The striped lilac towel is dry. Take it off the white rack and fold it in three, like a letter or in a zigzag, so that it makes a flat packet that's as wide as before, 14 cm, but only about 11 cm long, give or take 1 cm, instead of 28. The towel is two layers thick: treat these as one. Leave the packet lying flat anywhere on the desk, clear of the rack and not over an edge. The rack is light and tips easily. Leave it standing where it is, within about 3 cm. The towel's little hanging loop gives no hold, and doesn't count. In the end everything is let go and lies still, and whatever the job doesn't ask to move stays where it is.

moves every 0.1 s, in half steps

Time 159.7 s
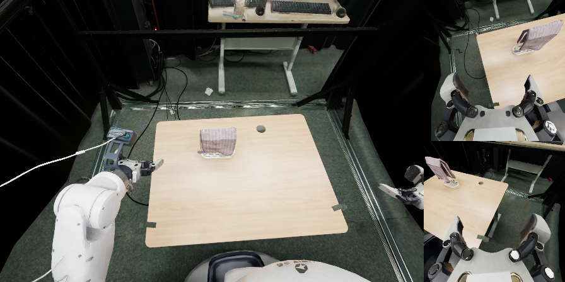C558 R643655311457533584589501545127e624674205 L442645325515560579598499482126e425650212

L526504511501512512460
L551506521502522523460
L565506526500528527465e463458531
L568506527500528527484e462452536
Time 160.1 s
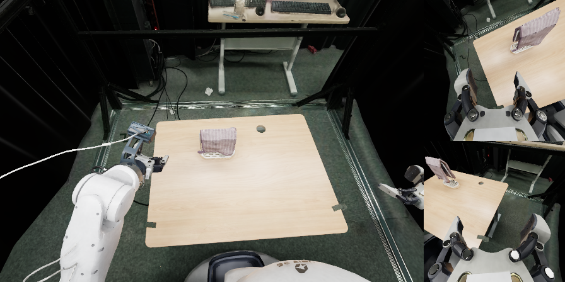C558 R643655311457533584589501545127e624674205 L452646329517562577593515468082e422646216

L562510526502528529494
L566510525500528527500
L565506526502526526500
L566504528503528528500e496476558
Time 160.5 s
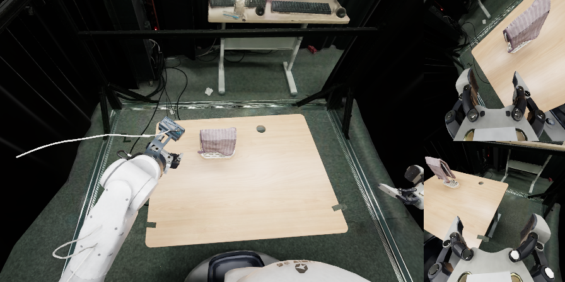C558 R643655311457533584589501545127e624674205 L465648335519564574580533451079e420641226

L566506528502528526500e500476560
L563508527500528527500
L565508526500526527500
L566506528503526528500
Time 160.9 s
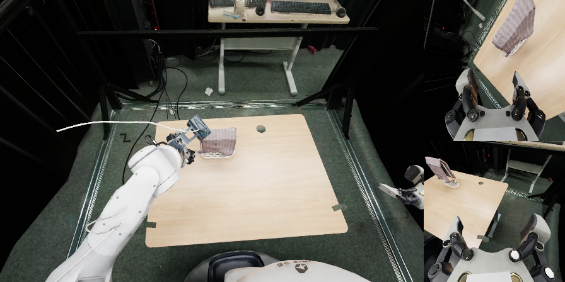C558 R643655311457533584589501545127e624674205 L478649340520568571561548437079e422638238

L566510528502528526500
L566514528502528526500e522480559
L565516526502526526500e523478558
L565518526502526529500
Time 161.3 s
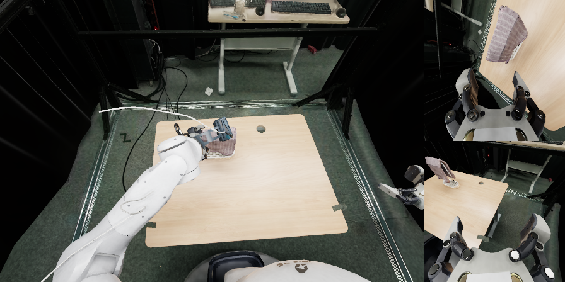C558 R643655311457533584589501545127e624674205 L491652346520570568537559428079e428636250

L561518524501526524500
L550516520500522520500
L537512519502516516500
L523506510502508509500
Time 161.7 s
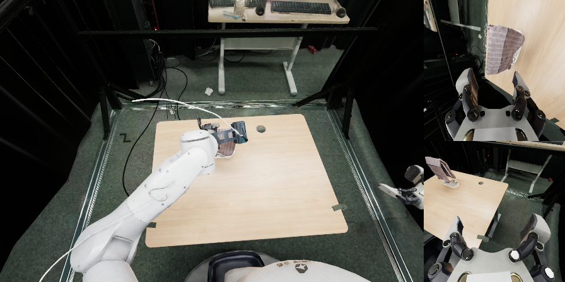C558 R643655311457533584589501545127e624674205 L500655350520573566518563425079e434635257

L518506507500506507500e503480518
L520506510500508510500e504478519
L517506510500508510500
L516504508500508507500
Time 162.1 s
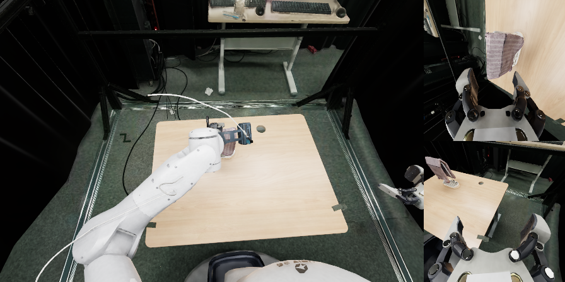C558 R643655311457533584589501545127e624674205 L504657351519574565511564424079e436632261

L512504506501506504500
L512502506501504504500
L512502506501504504500e501482512
L512502506501504504500e500478513
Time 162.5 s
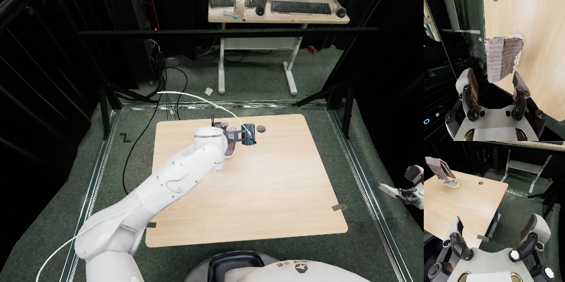C558 R643655311457533584589501545127e624674205 L507658352519574564506565424079e437631263

L506502505502504506500
L505502504
hold
hold
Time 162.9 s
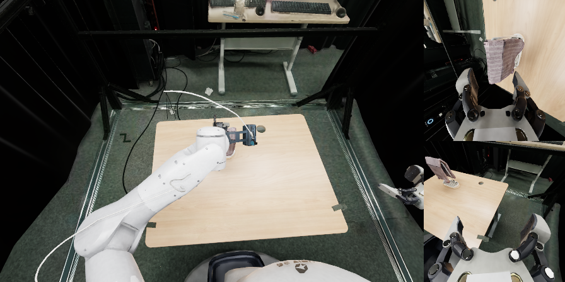C558 R643655311457533584589501545127e624674205 L508658353519574565504565424079e437629263

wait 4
L490518517
L482538533
L484532522
L489530518
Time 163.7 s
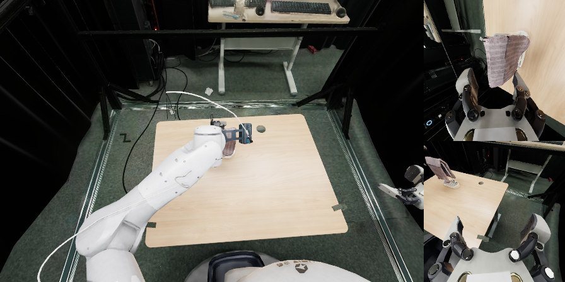C558 R643655311457533584589501545127e624674205 L505663358519574565504566425079e438630264

L492530523
L488532521
L495528516
L498524514e503492508
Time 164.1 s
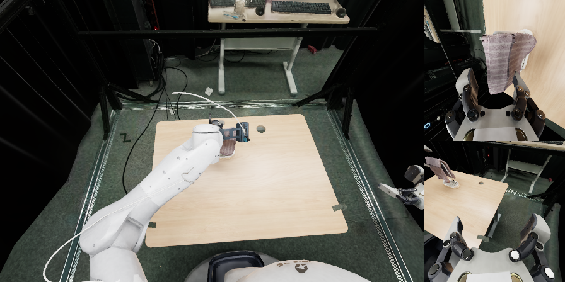C558 R643655311457533584589501545127e624674205 L504668362519574565504566425079e439630264

L498520511e503490508
L496514511
L496510508
L500508507
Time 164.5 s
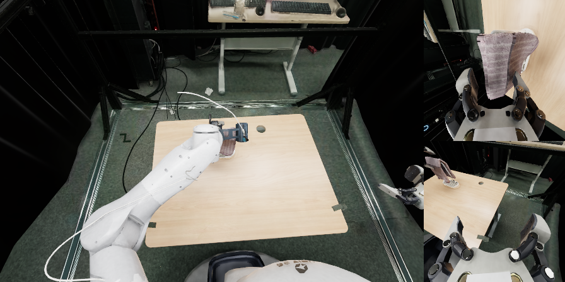C558 R643655311457533584589501545127e624674205 L504671364519574565503565424079e440630265

L500508507
L499510508
L499510508
L499506506
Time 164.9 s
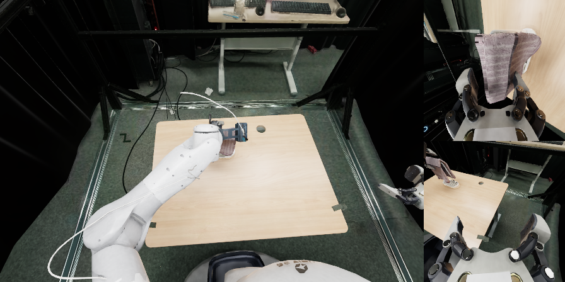C558 R643655311457533584589501545127e624674205 L504673365519574565503565424079e440630266

hold
hold
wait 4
L500500500500500500495
L500500500500500500495
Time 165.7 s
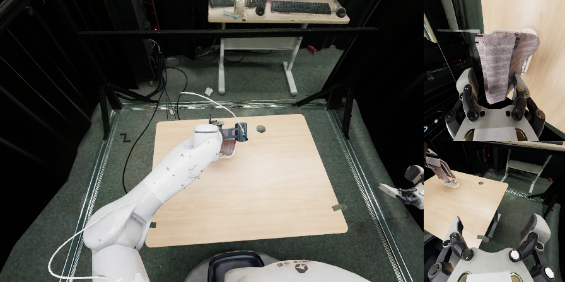C558 R643655311457533584589501545127e624674205 L504673366519574565504565424076e441630266

L500500500500500500495
L500500500500500500495
L500500500500500500495
L500500500500500500495
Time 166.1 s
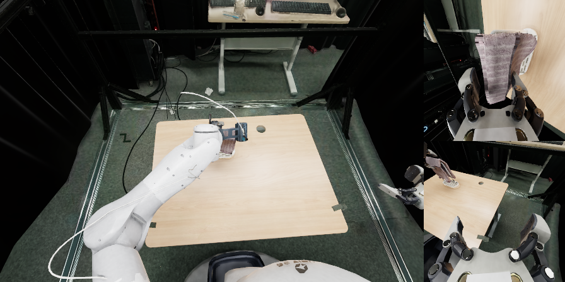C558 R643655311457533584589501545127e624674205 L504673366519574565504565424070e441630266

L500500500500500500495
L500500500500500500495
L500500500500500500495
L500500500500500500495
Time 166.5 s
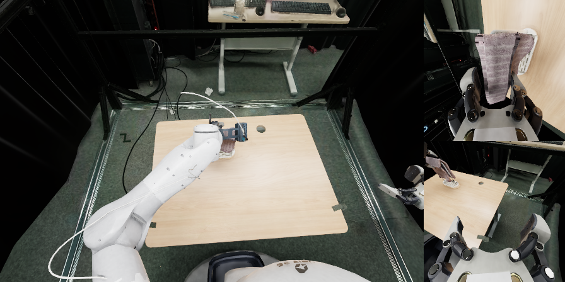C558 R643655311457533584589501545127e624674205 L504673366519574565504565424063e441630266

L500500500500500500495
L500500500500500500495
L500500500500500500495
L500500500500500500495
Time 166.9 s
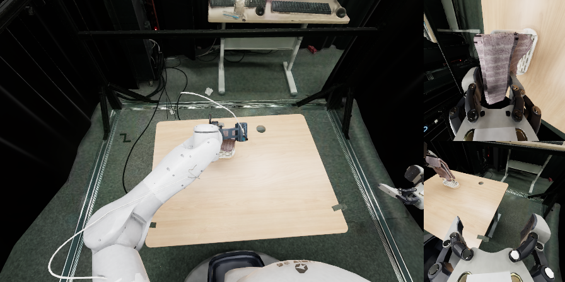C558 R643655311457533584589501545127e624674205 L504673366519574565504565424057e441630266

L500500500500500500495
L500500500500500500495
L500500500500500500495
L500500500500500500495
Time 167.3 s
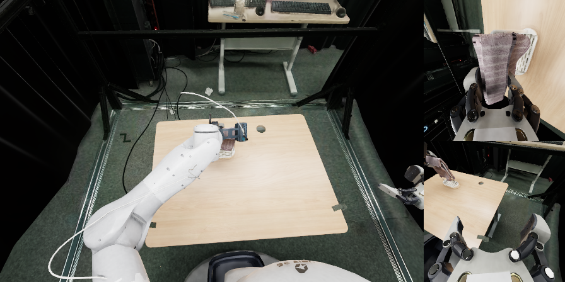C558 R643655311457533584589501545127e624674205 L504673366519574565504565424050e441630266

L500500500500500500495
L500500500500500500495
L500500500500500500495
L500500500500500500495
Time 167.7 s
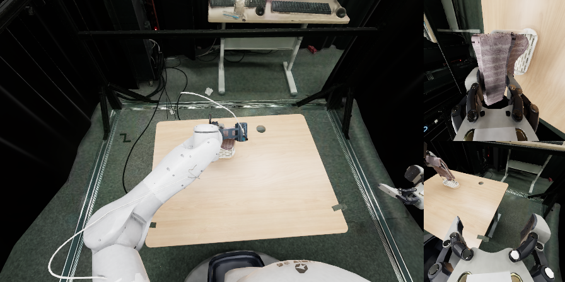C558 R643655311457533584589501545127e624674205 L504673366519574565504565424044e441630266

L500500500500500500495
L500500500500500500495
L500500500500500500495
L500500500500500500495
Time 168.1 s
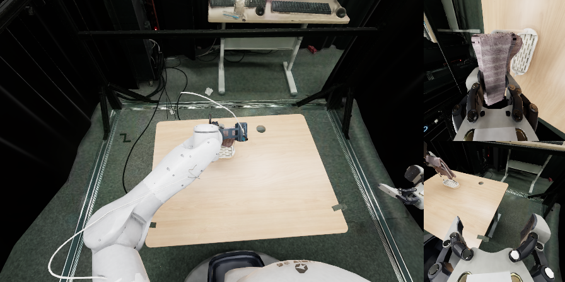C558 R643655311457533584589501545127e624674205 L504673366518574565504565424041e441630266

L500500500500500500495
L500500500500500500509
hold
hold
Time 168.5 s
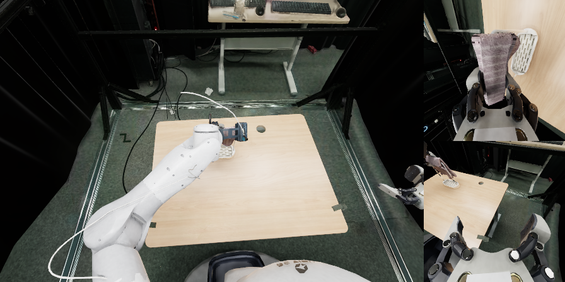C558 R643655311457533584589501545127e624674205 L504673366518574565504565424040e441630266

hold
hold
hold
L500498497484500499500
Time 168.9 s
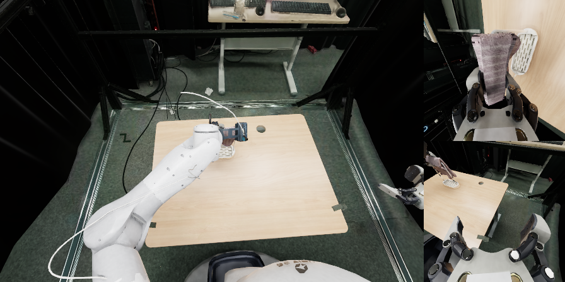C558 R643655311457533584589501545127e624674205 L504673365519576563504563423040e441629267

L499496496467500500500
L500490500464500499500
L498488504466500498500
L497486502466498498500e536442538
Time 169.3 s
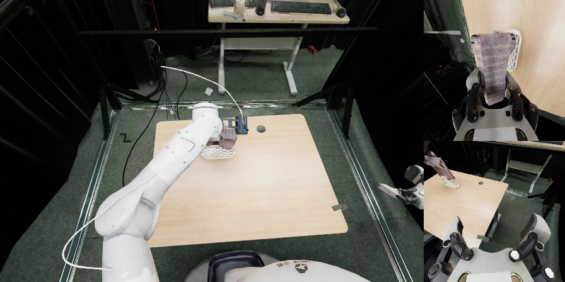C558 R643655311457533584589501545127e624674205 L505673363521589540504540408041e449622273

L495486504466498498500e542434539
L491484504467500502500
L492486503467498502500
L482476509485498506500
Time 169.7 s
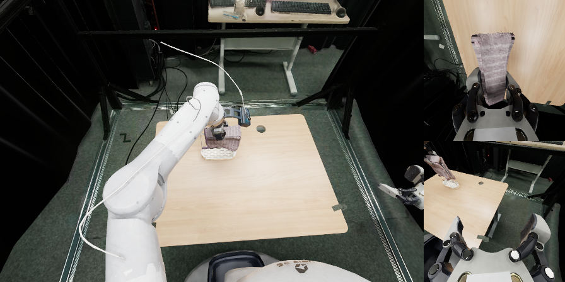C558 R643655311457533584589501545127e624674205 L509671362526595517504517401041e457605280

L464468512496496511500e524406509
L459458516504496512500
L488464501
L498450501506500501500
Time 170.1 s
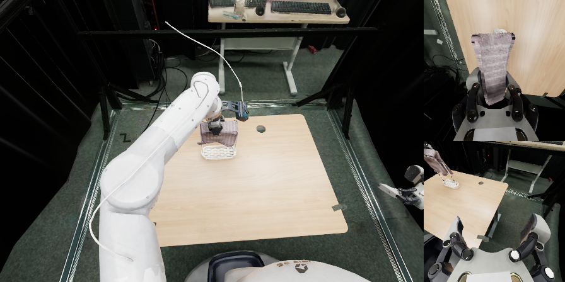C558 R643655311457533584589501545127e624674205 L504663363521596518504517402041e459593281

L498436504511500502500
L498456504508500501500
L502484499
hold
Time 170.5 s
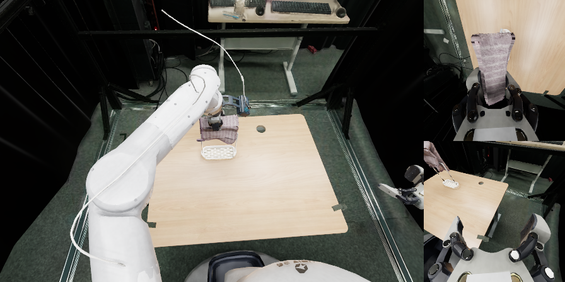C558 R643655311457533584589501545127e624674205 L504657364520595522504522402041e457589280

hold
hold
hold
hold
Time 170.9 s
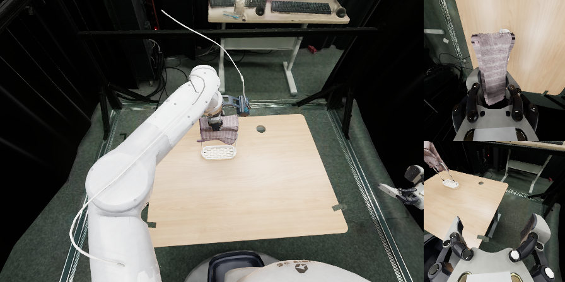C558 R643655311457533584589501545127e624674205 L504657363520595522504522402041e456588279

hold
L500454503504500499500
L500408503507500500500
L502386499512500499500
L504390492513502500500
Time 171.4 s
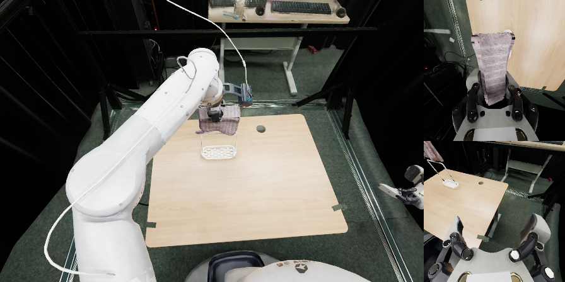C558 R643655311457533584589501545127e624674205 L504640363520594527505526404041e453582277

L502426469507502500500
L504458449
L503512448
L503546455
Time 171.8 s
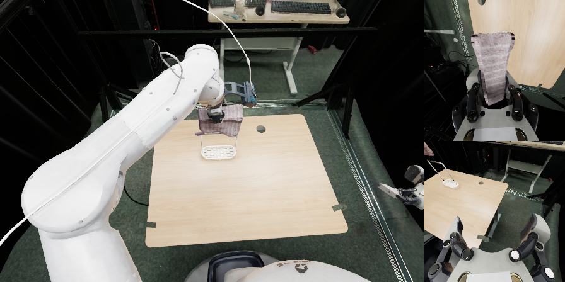C558 R643655311457533584589501545127e624674205 L504634355521593530505529405041e446577272

L503542470e476524495
L501550484e487532502
L505562494
L502578489
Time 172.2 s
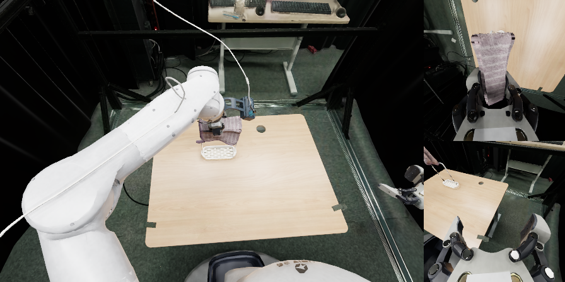C558 R643655311457533584589501545127e624674205 L505645352521593530505529405041e442582272

L501550492
L501550494
L502564499
L500580493
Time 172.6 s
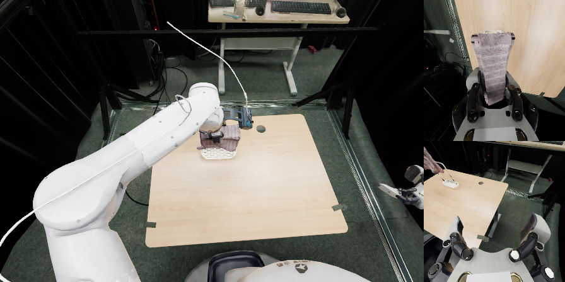C558 R643655311457533584589501545127e624674205 L505657352521593530505530405041e442587273

L500556493
L501554494
L502566496
L501580492
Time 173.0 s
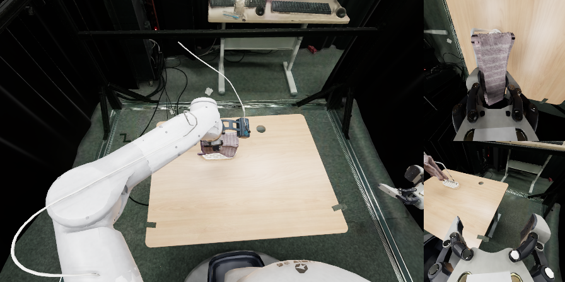C558 R643655311457533584589501545127e624674205 L504669351521593530504529405041e441593274

L502552493
L501548484e498534501
L502558479498500501500e494540499
L503574468493500500500
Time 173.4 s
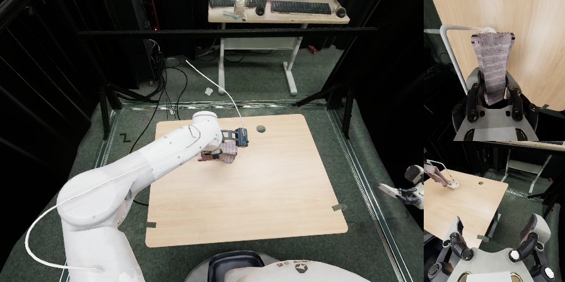C558 R643655311457533584589501545127e624674205 L504680348520594529505528404041e441599274

L505550451492500499500
L507530432490500500500
L505520426492502499500
L505520426494502499500
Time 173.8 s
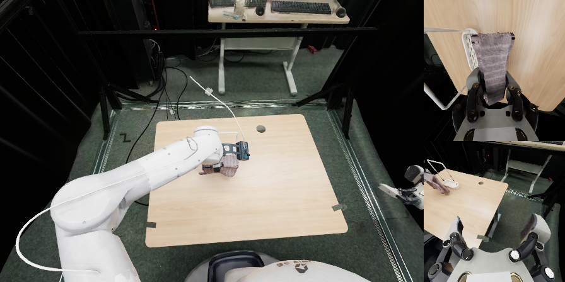C558 R643655311457533584589501545127e624674205 L505686336520595524505523403041e437602271

L502516443
L505520441e477522482
L503524435e473528478
L506526435
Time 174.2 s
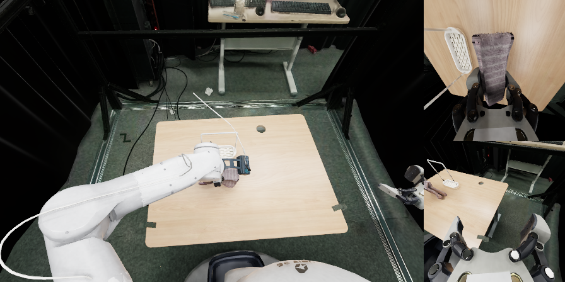C558 R643655311457533584589501545127e624674205 L505690324520595523505523403041e432605267

L507524437502502499500
L505528434504502499500
L504528439503502500500
L503532440503500500500
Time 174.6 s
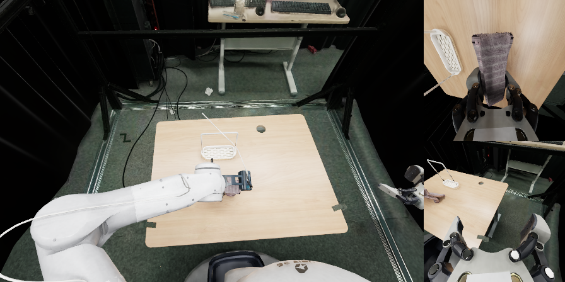C558 R643655311457533584589501545127e624674205 L506695313520594527505527404041e428607264

L503536435506500501500
L503536438
L504532442e490530483
L501528452e491528484
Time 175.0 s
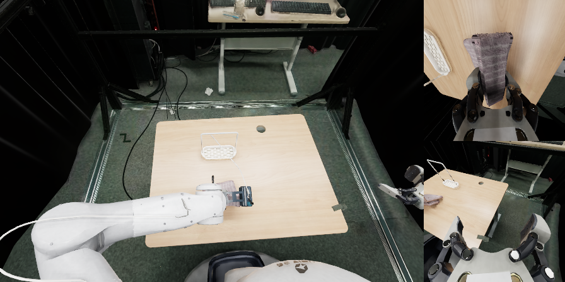C558 R643655311457533584589501545127e624674205 L506701302519594529505529404040e426611261

L505526454496502498500
L504520465
L501512482
L501512484494500499500
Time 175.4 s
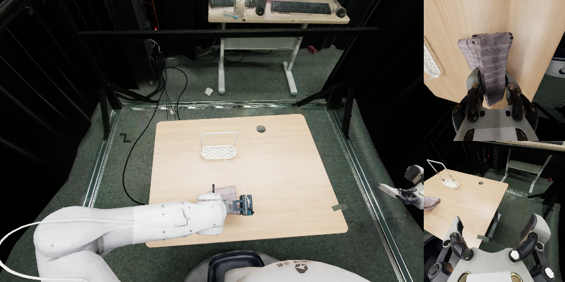C558 R643655311457533584589501545127e624674205 L507704296520594527504527404040e425614259

L501512484493500500500
L501512484493500500500
L502512486
L500512487496500501500
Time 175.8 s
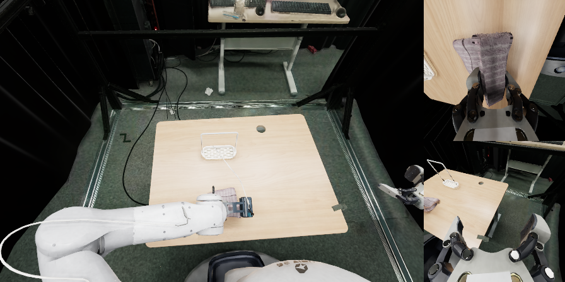C558 R643655311457533584589501545127e624674205 L507706294520595524505523403040e425614259

L502510489
L502510489496500498500
L502510489494500499500
L498510491
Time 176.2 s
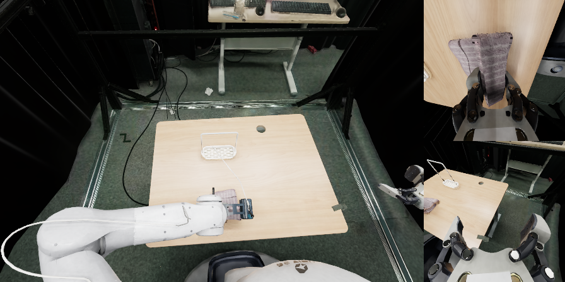C558 R643655311457533584589501545127e624674205 L507707292520596521505521402040e425615259

L500506497
L500504497
hold
hold
L500502497500500500530
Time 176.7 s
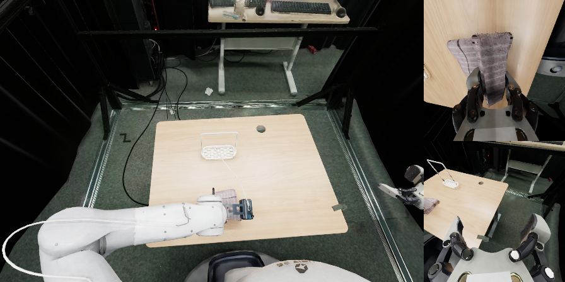C558 R643655311457533584589501545127e624674205 L507708291520596521505520402046e425615259

L502502496500500500530
L501494494500500500519
L501488494
L500468497496500501500
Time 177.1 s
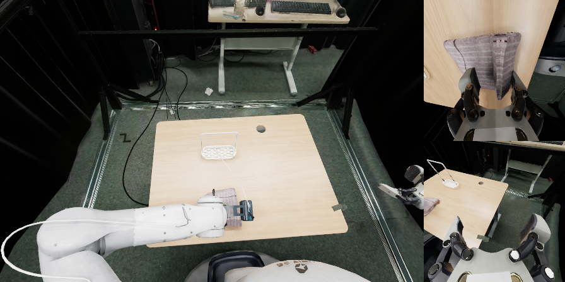C558 R643655311457533584589501545127e624674205 L507706290520596519505519402070e425614260

L500450500492500503500
L501434524491500504500
L501428542489500506500
L505448569492498506500
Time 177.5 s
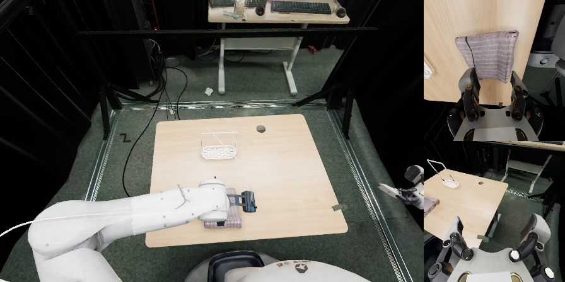C558 R643655311457533584589501545127e624674205 L507695294516598510504509401070e427609262

L507474575492498506500
L503486568492498506500e534502529
L502490549e523504518
L505496536498498501500
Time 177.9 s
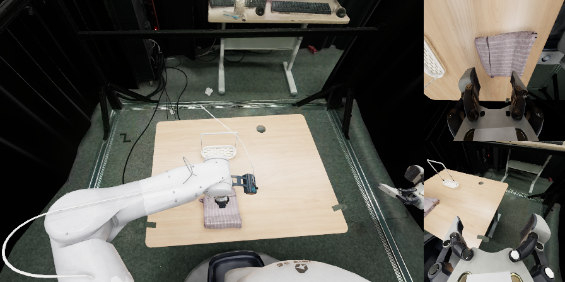C558 R643655311457533584589501545127e624674205 L507693305512599505505505400070e433608268

L504502529496500501500
L503500530
L502500526498500501500
L503500520
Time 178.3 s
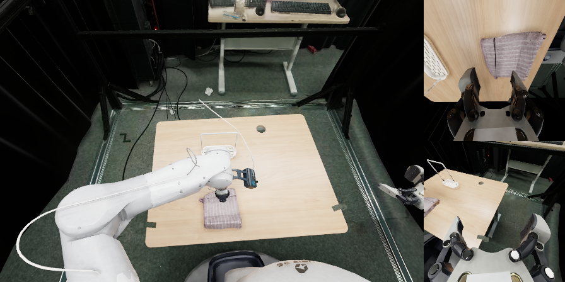C558 R643655311457533584589501545127e624674205 L508694310512599503504502400070e436609270

L503500518
L502498516498498501500
L502498513
L502498516
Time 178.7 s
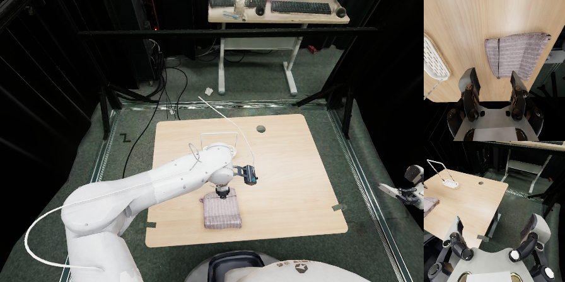C558 R643655311457533584589501545127e624674205 L508694312511599502505501400070e438609271

L501498514
L502498509
L504498505
L502496503e504490505
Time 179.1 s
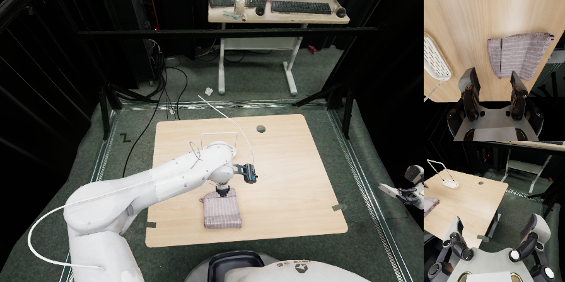C558 R643655311457533584589501545127e624674205 L508694313511599502505501400070e438609272

L501496502e502490503
hold
hold
hold
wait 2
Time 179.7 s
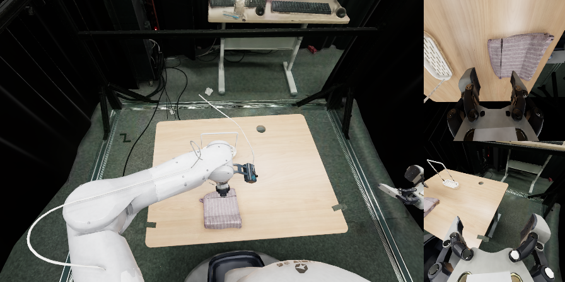C558 R643655311457533584589501545127e624674205 L508694314511599502505502400070e439608272

L492528509500500500466
L484552519500500500466
L479560516497500502478
L488536507498500501495
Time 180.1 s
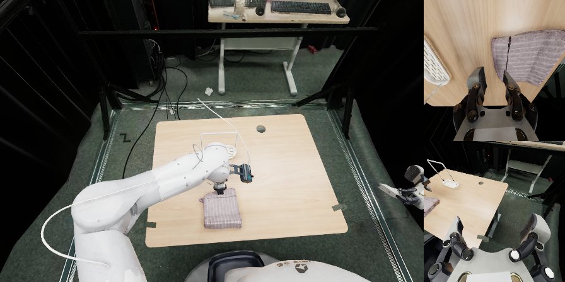C558 R643655311457533584589501545127e624674205 L506702317511599502504502400037e440611272

L494528502
L497532502
L497524500
L499520498
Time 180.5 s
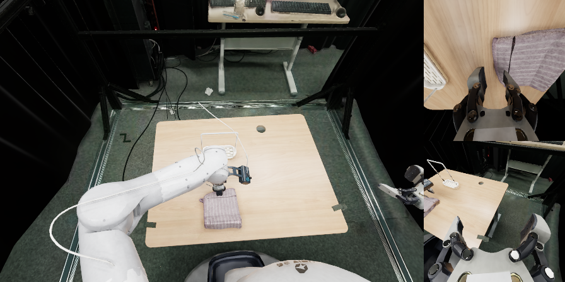C558 R643655311457533584589501545127e624674205 L506706317511599502505502400037e441614272

L500522500
L498524497
L498514497
L499512498e502516496
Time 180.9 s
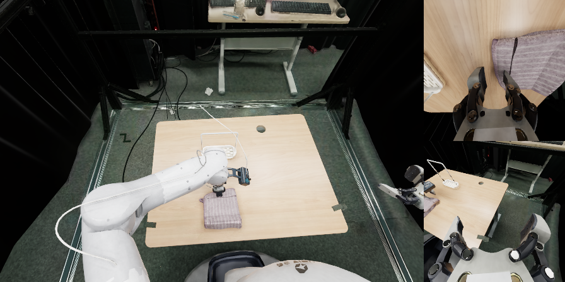C558 R643655311457533584589501545127e624674205 L505710317511599502504502400037e442615272

L500514500e503516498
L502514499
L500512500
L499514498
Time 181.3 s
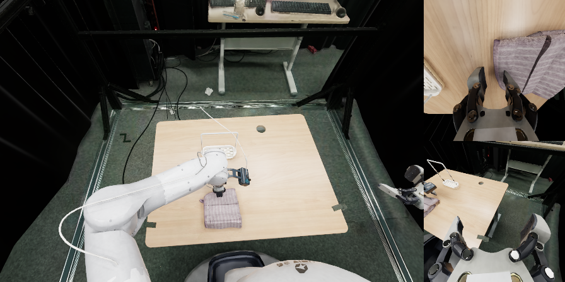C558 R643655311457533584589501545127e624674205 L506712318511599502505502400037e442617272

L498514497
L498510497
L498508497
L498506497
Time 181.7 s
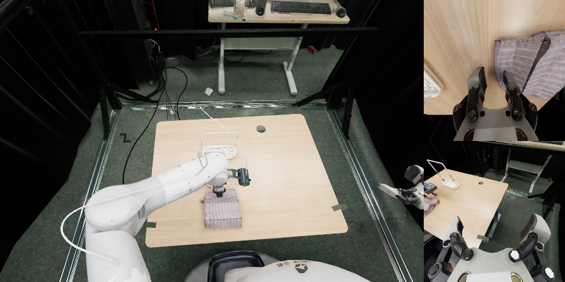C558 R643655311457533584589501545127e624674205 L506712318511599502505502400037e442618272

L498506497
L498506497
L498506497
L498504497
L498504497
L498504497
L498504497
L498504497
L498504497
L498504497
L498506497498500501464
L498508497498500501464
L494510499498500501478
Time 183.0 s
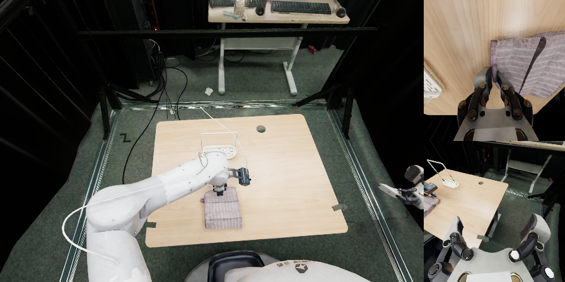C558 R643655311457533584589501545127e624674205 L506713318512599502504502400009e443618272

L494512495498500501492
L494510495498500501492
L494508495498500501492
L494508495
L495508494
L495506494
L494506495
L494506495
L495506494
L495506494
L495506494
L494506495
L494506495
L495506494
L494490499
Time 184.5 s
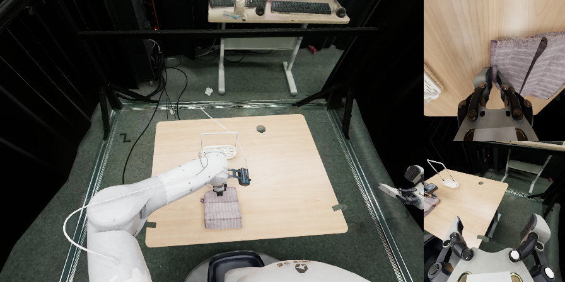C558 R643655311457533584589501545127e624674205 L506713318512599502504501400009e443618272

L494474505
L495456514
L501444522
L502444519
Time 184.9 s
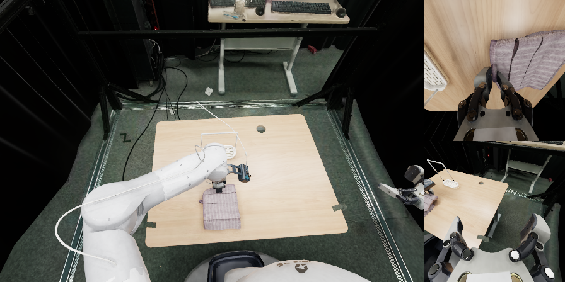C558 R643655311457533584589501545127e624674205 L505706319511599501504500400009e442615273

L501450514
L500470507
L502486506
L501496502
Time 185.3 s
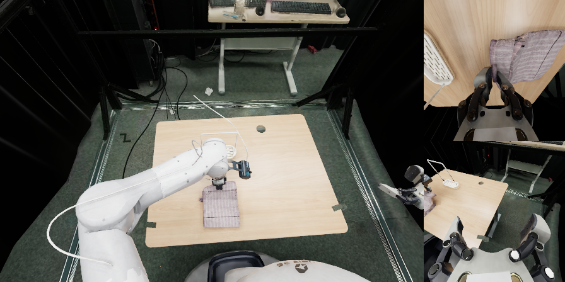C558 R643655311457533584589501545127e624674205 L505701320511599501504501400009e441612273

L500496503
L500496503
L500496503
L501496502
L501496502
hold
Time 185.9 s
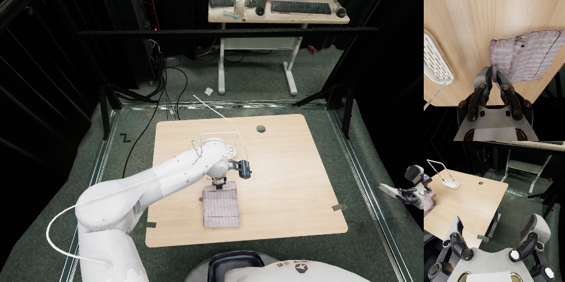C558 R643655311457533584589501545127e624674205 L505701321511599502504501400009e441612273

hold
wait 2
L501484494500500500509
L500470487
L503462478
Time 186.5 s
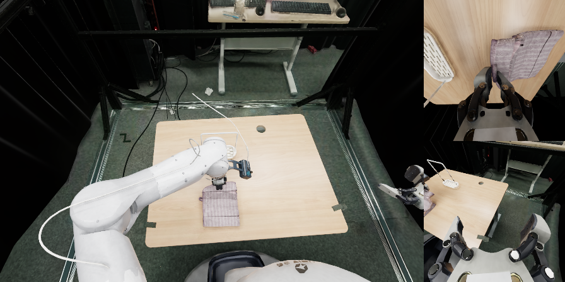C558 R643655311457533584589501545127e624674205 L505697318511599501504501400009e440610272

L503462468
L502478479
L501494494
hold
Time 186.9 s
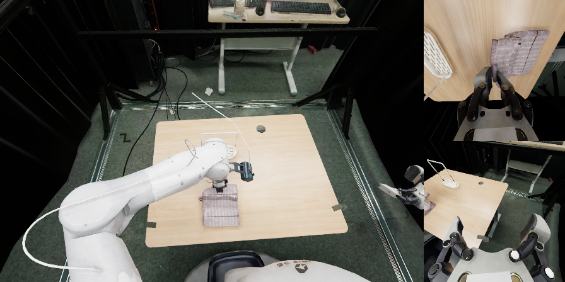C558 R643655311457533584589501545127e624674205 L506693315511599501504501400009e437608271

hold
L501482484484500499500
L502464466467500500500
L503456470466500498500
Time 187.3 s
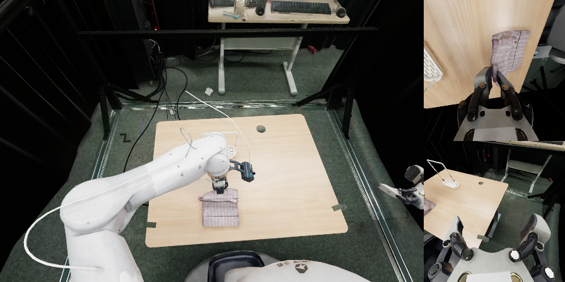C558 R643655311457533584589501545127e624674205 L506689309512598485504484401009e439606272

L502460473467500500500
L500468470466498501500e529460518
L500474470464498499500e533460520
L491486482477500502500
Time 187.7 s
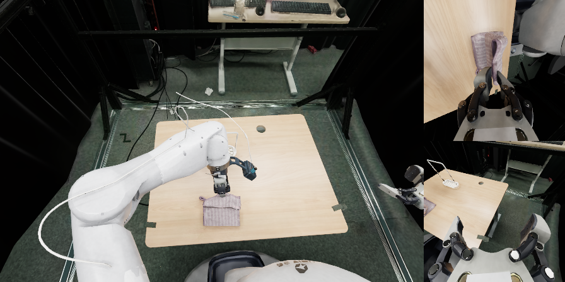C558 R643655311457533584589501545127e624674205 L507682302513591461504460409009e444600276

L494498492487500502500
L499500488487500500500
L500500490490500500500e522472509
L499502488490500500500e526466511
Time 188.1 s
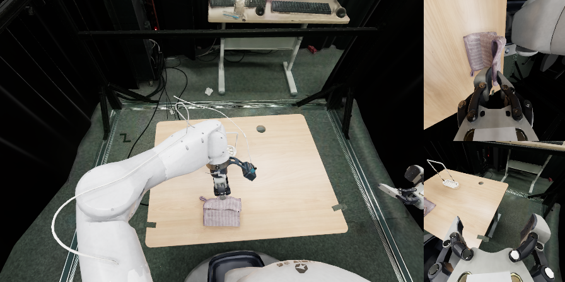C558 R643655311457533584589501545127e624674205 L507681299514587452503451413009e447598277

L492498493490500503500
L495500496492500503500
hold
Le508488501
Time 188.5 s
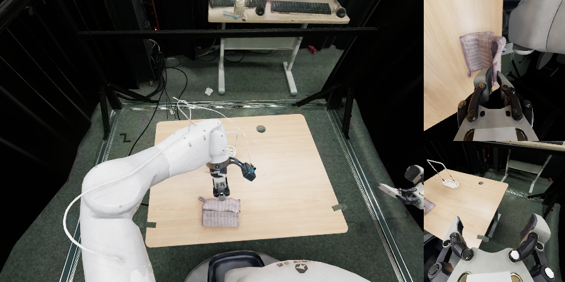C558 R643655311457533584589501545127e624674205 L506681298513585449504448415009e450596278

Le507488502
hold
hold
hold
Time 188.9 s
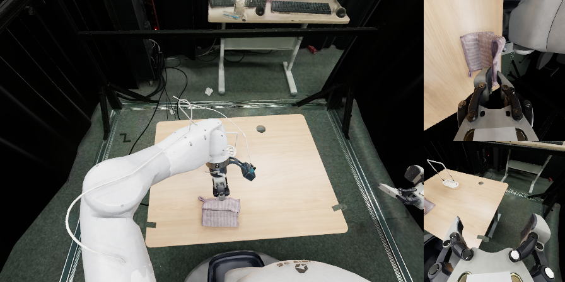C558 R643655311457533584589501545127e624674205 L506681298513585449504448415009e450595278

hold
hold
hold
hold
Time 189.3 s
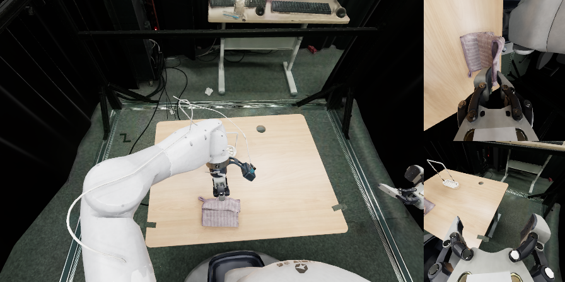C558 R643655311457533584589501545127e624674205 L506681298513585449504448415009e450594278

hold
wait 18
L500510523517500500500
L498518547533500500500
L498522544536500501500
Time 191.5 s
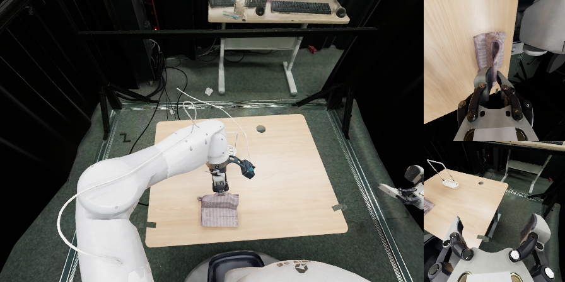C558 R643655311457533584589501545127e624674205 L506684305512592463504462407009e448594277

L502526536536500501500
L501528522534500499500
L502528513534500499500
L502524503533502500500
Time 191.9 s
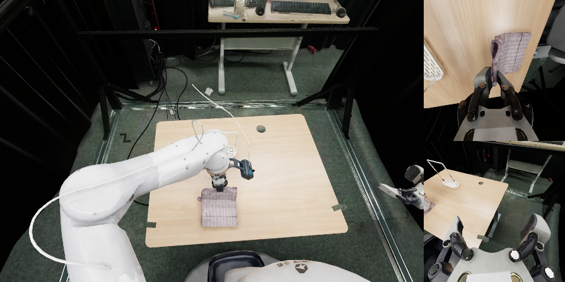C558 R643655311457533584589501545127e624674205 L505690312511599490505490401009e442594274

L504518495533502500500
L503514488536500501500
L502512479536502501500
L502510469533502500500
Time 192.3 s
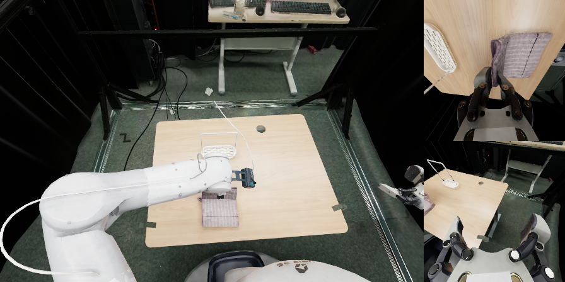C558 R643655311457533584589501545127e624674205 L506692312510598518505518402009e436595271

L502512463533502500500
L503518458534502502500e479530486
L503522450532502503500e486538491
L505530444530500500500
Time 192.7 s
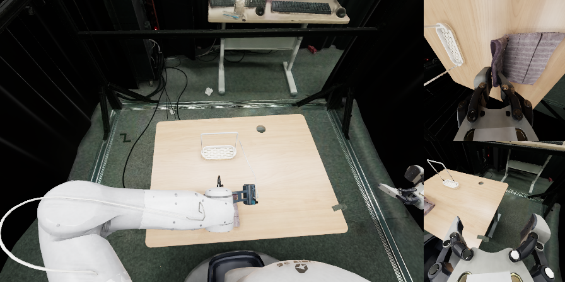C558 R643655311457533584589501545127e624674205 L506694306509589545505545411009e433600269

L503532445530500500500
L502526456516502501500
L502522463513502500500
L501516474521500502500
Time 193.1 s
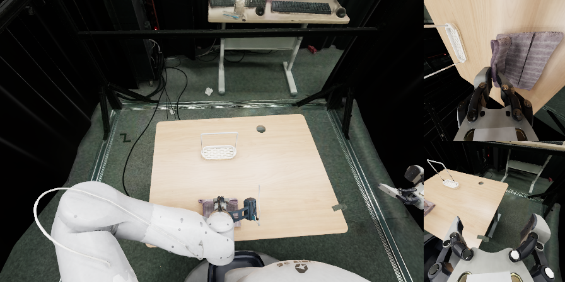C558 R643655311457533584589501545127e624674205 L506697300508579561505560420009e435605270

L501522464514502502500
L501520472508502501500
L500516477
L501514482503500500500
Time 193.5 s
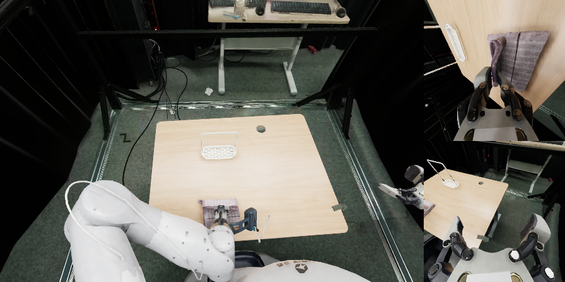C558 R643655311457533584589501545127e624674205 L506700296508575566503566425009e439609272

L502508486
L501510484
L499508486496500501500
L499508486493500500500
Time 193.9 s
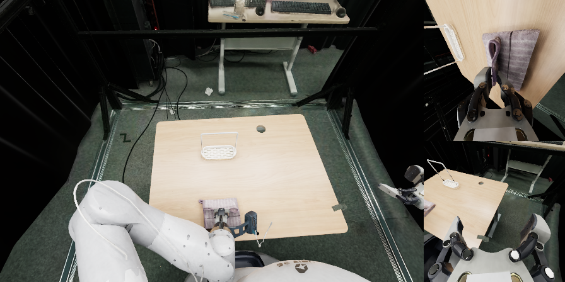C558 R643655311457533584589501545127e624674205 L506702293508575565503565424009e440610272

L502504489e505492504
L502502493e506492505
L502500496
hold
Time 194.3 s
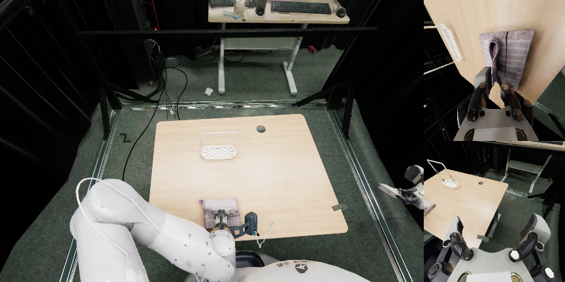C558 R643655311457533584589501545127e624674205 L507702292508576564503564423009e441610273

hold
hold
L499496496499500498525
L500494493499500498525
L499486488494500499516
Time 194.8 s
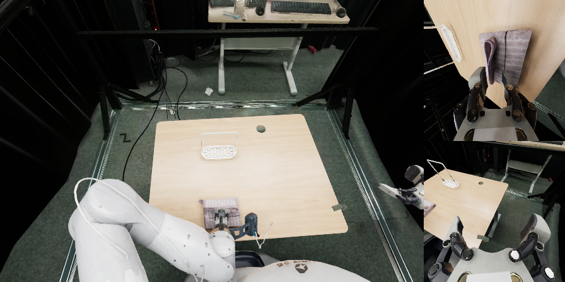C558 R643655311457533584589501545127e624674205 L506702291508577563503563422032e440608272

L499478486487500500500
L503452490476500498500
L505434496468500497500
L514426522474500495500
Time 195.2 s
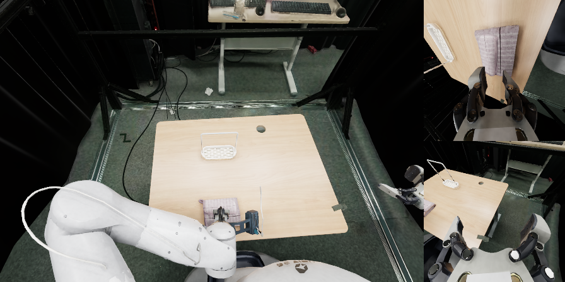C558 R643655311457533584589501545127e624674205 L506694287508589545503545411034e433600269

L519430538480500493500
L519434546480500493500
L517436545478498494500
L515436546478498494500
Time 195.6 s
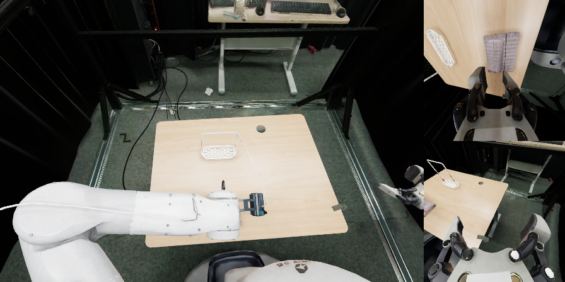C558 R643655311457533584589501545127e624674205 L510682293512596526503526403034e430593266

L517436545478500494500
L510460533489498496500
L504484522
hold
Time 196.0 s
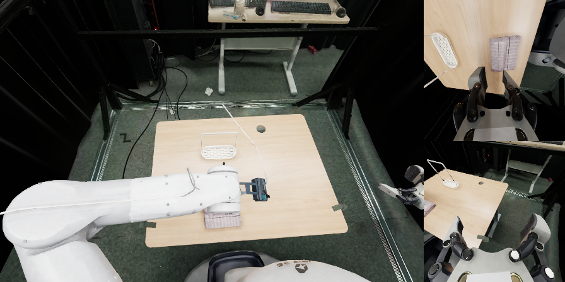C558 R643655311457533584589501545127e624674205 L511676298514597519505518402034e431590266

hold
hold
hold
hold
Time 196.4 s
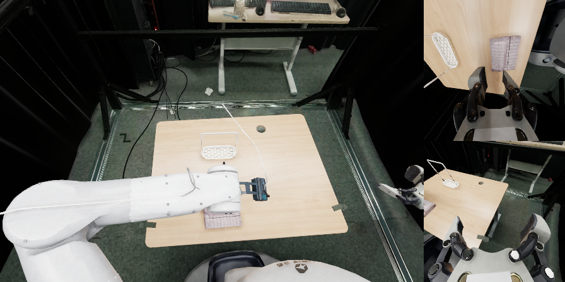C558 R643655311457533584589501545127e624674205 L511675298514597519505518402034e431590266

hold
hold
hold
hold
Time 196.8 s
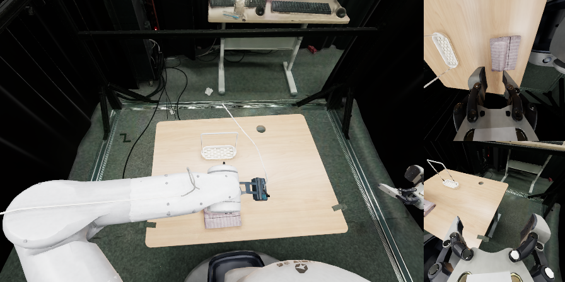C558 R643655311457533584589501545127e624674205 L511675298514597519505519402034e431590266

hold
hold
hold
hold
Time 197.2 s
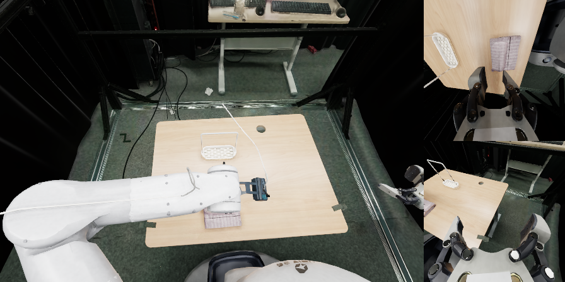C558 R643655311457533584589501545127e624674205 L511675298514597519505519402034e431590266

done
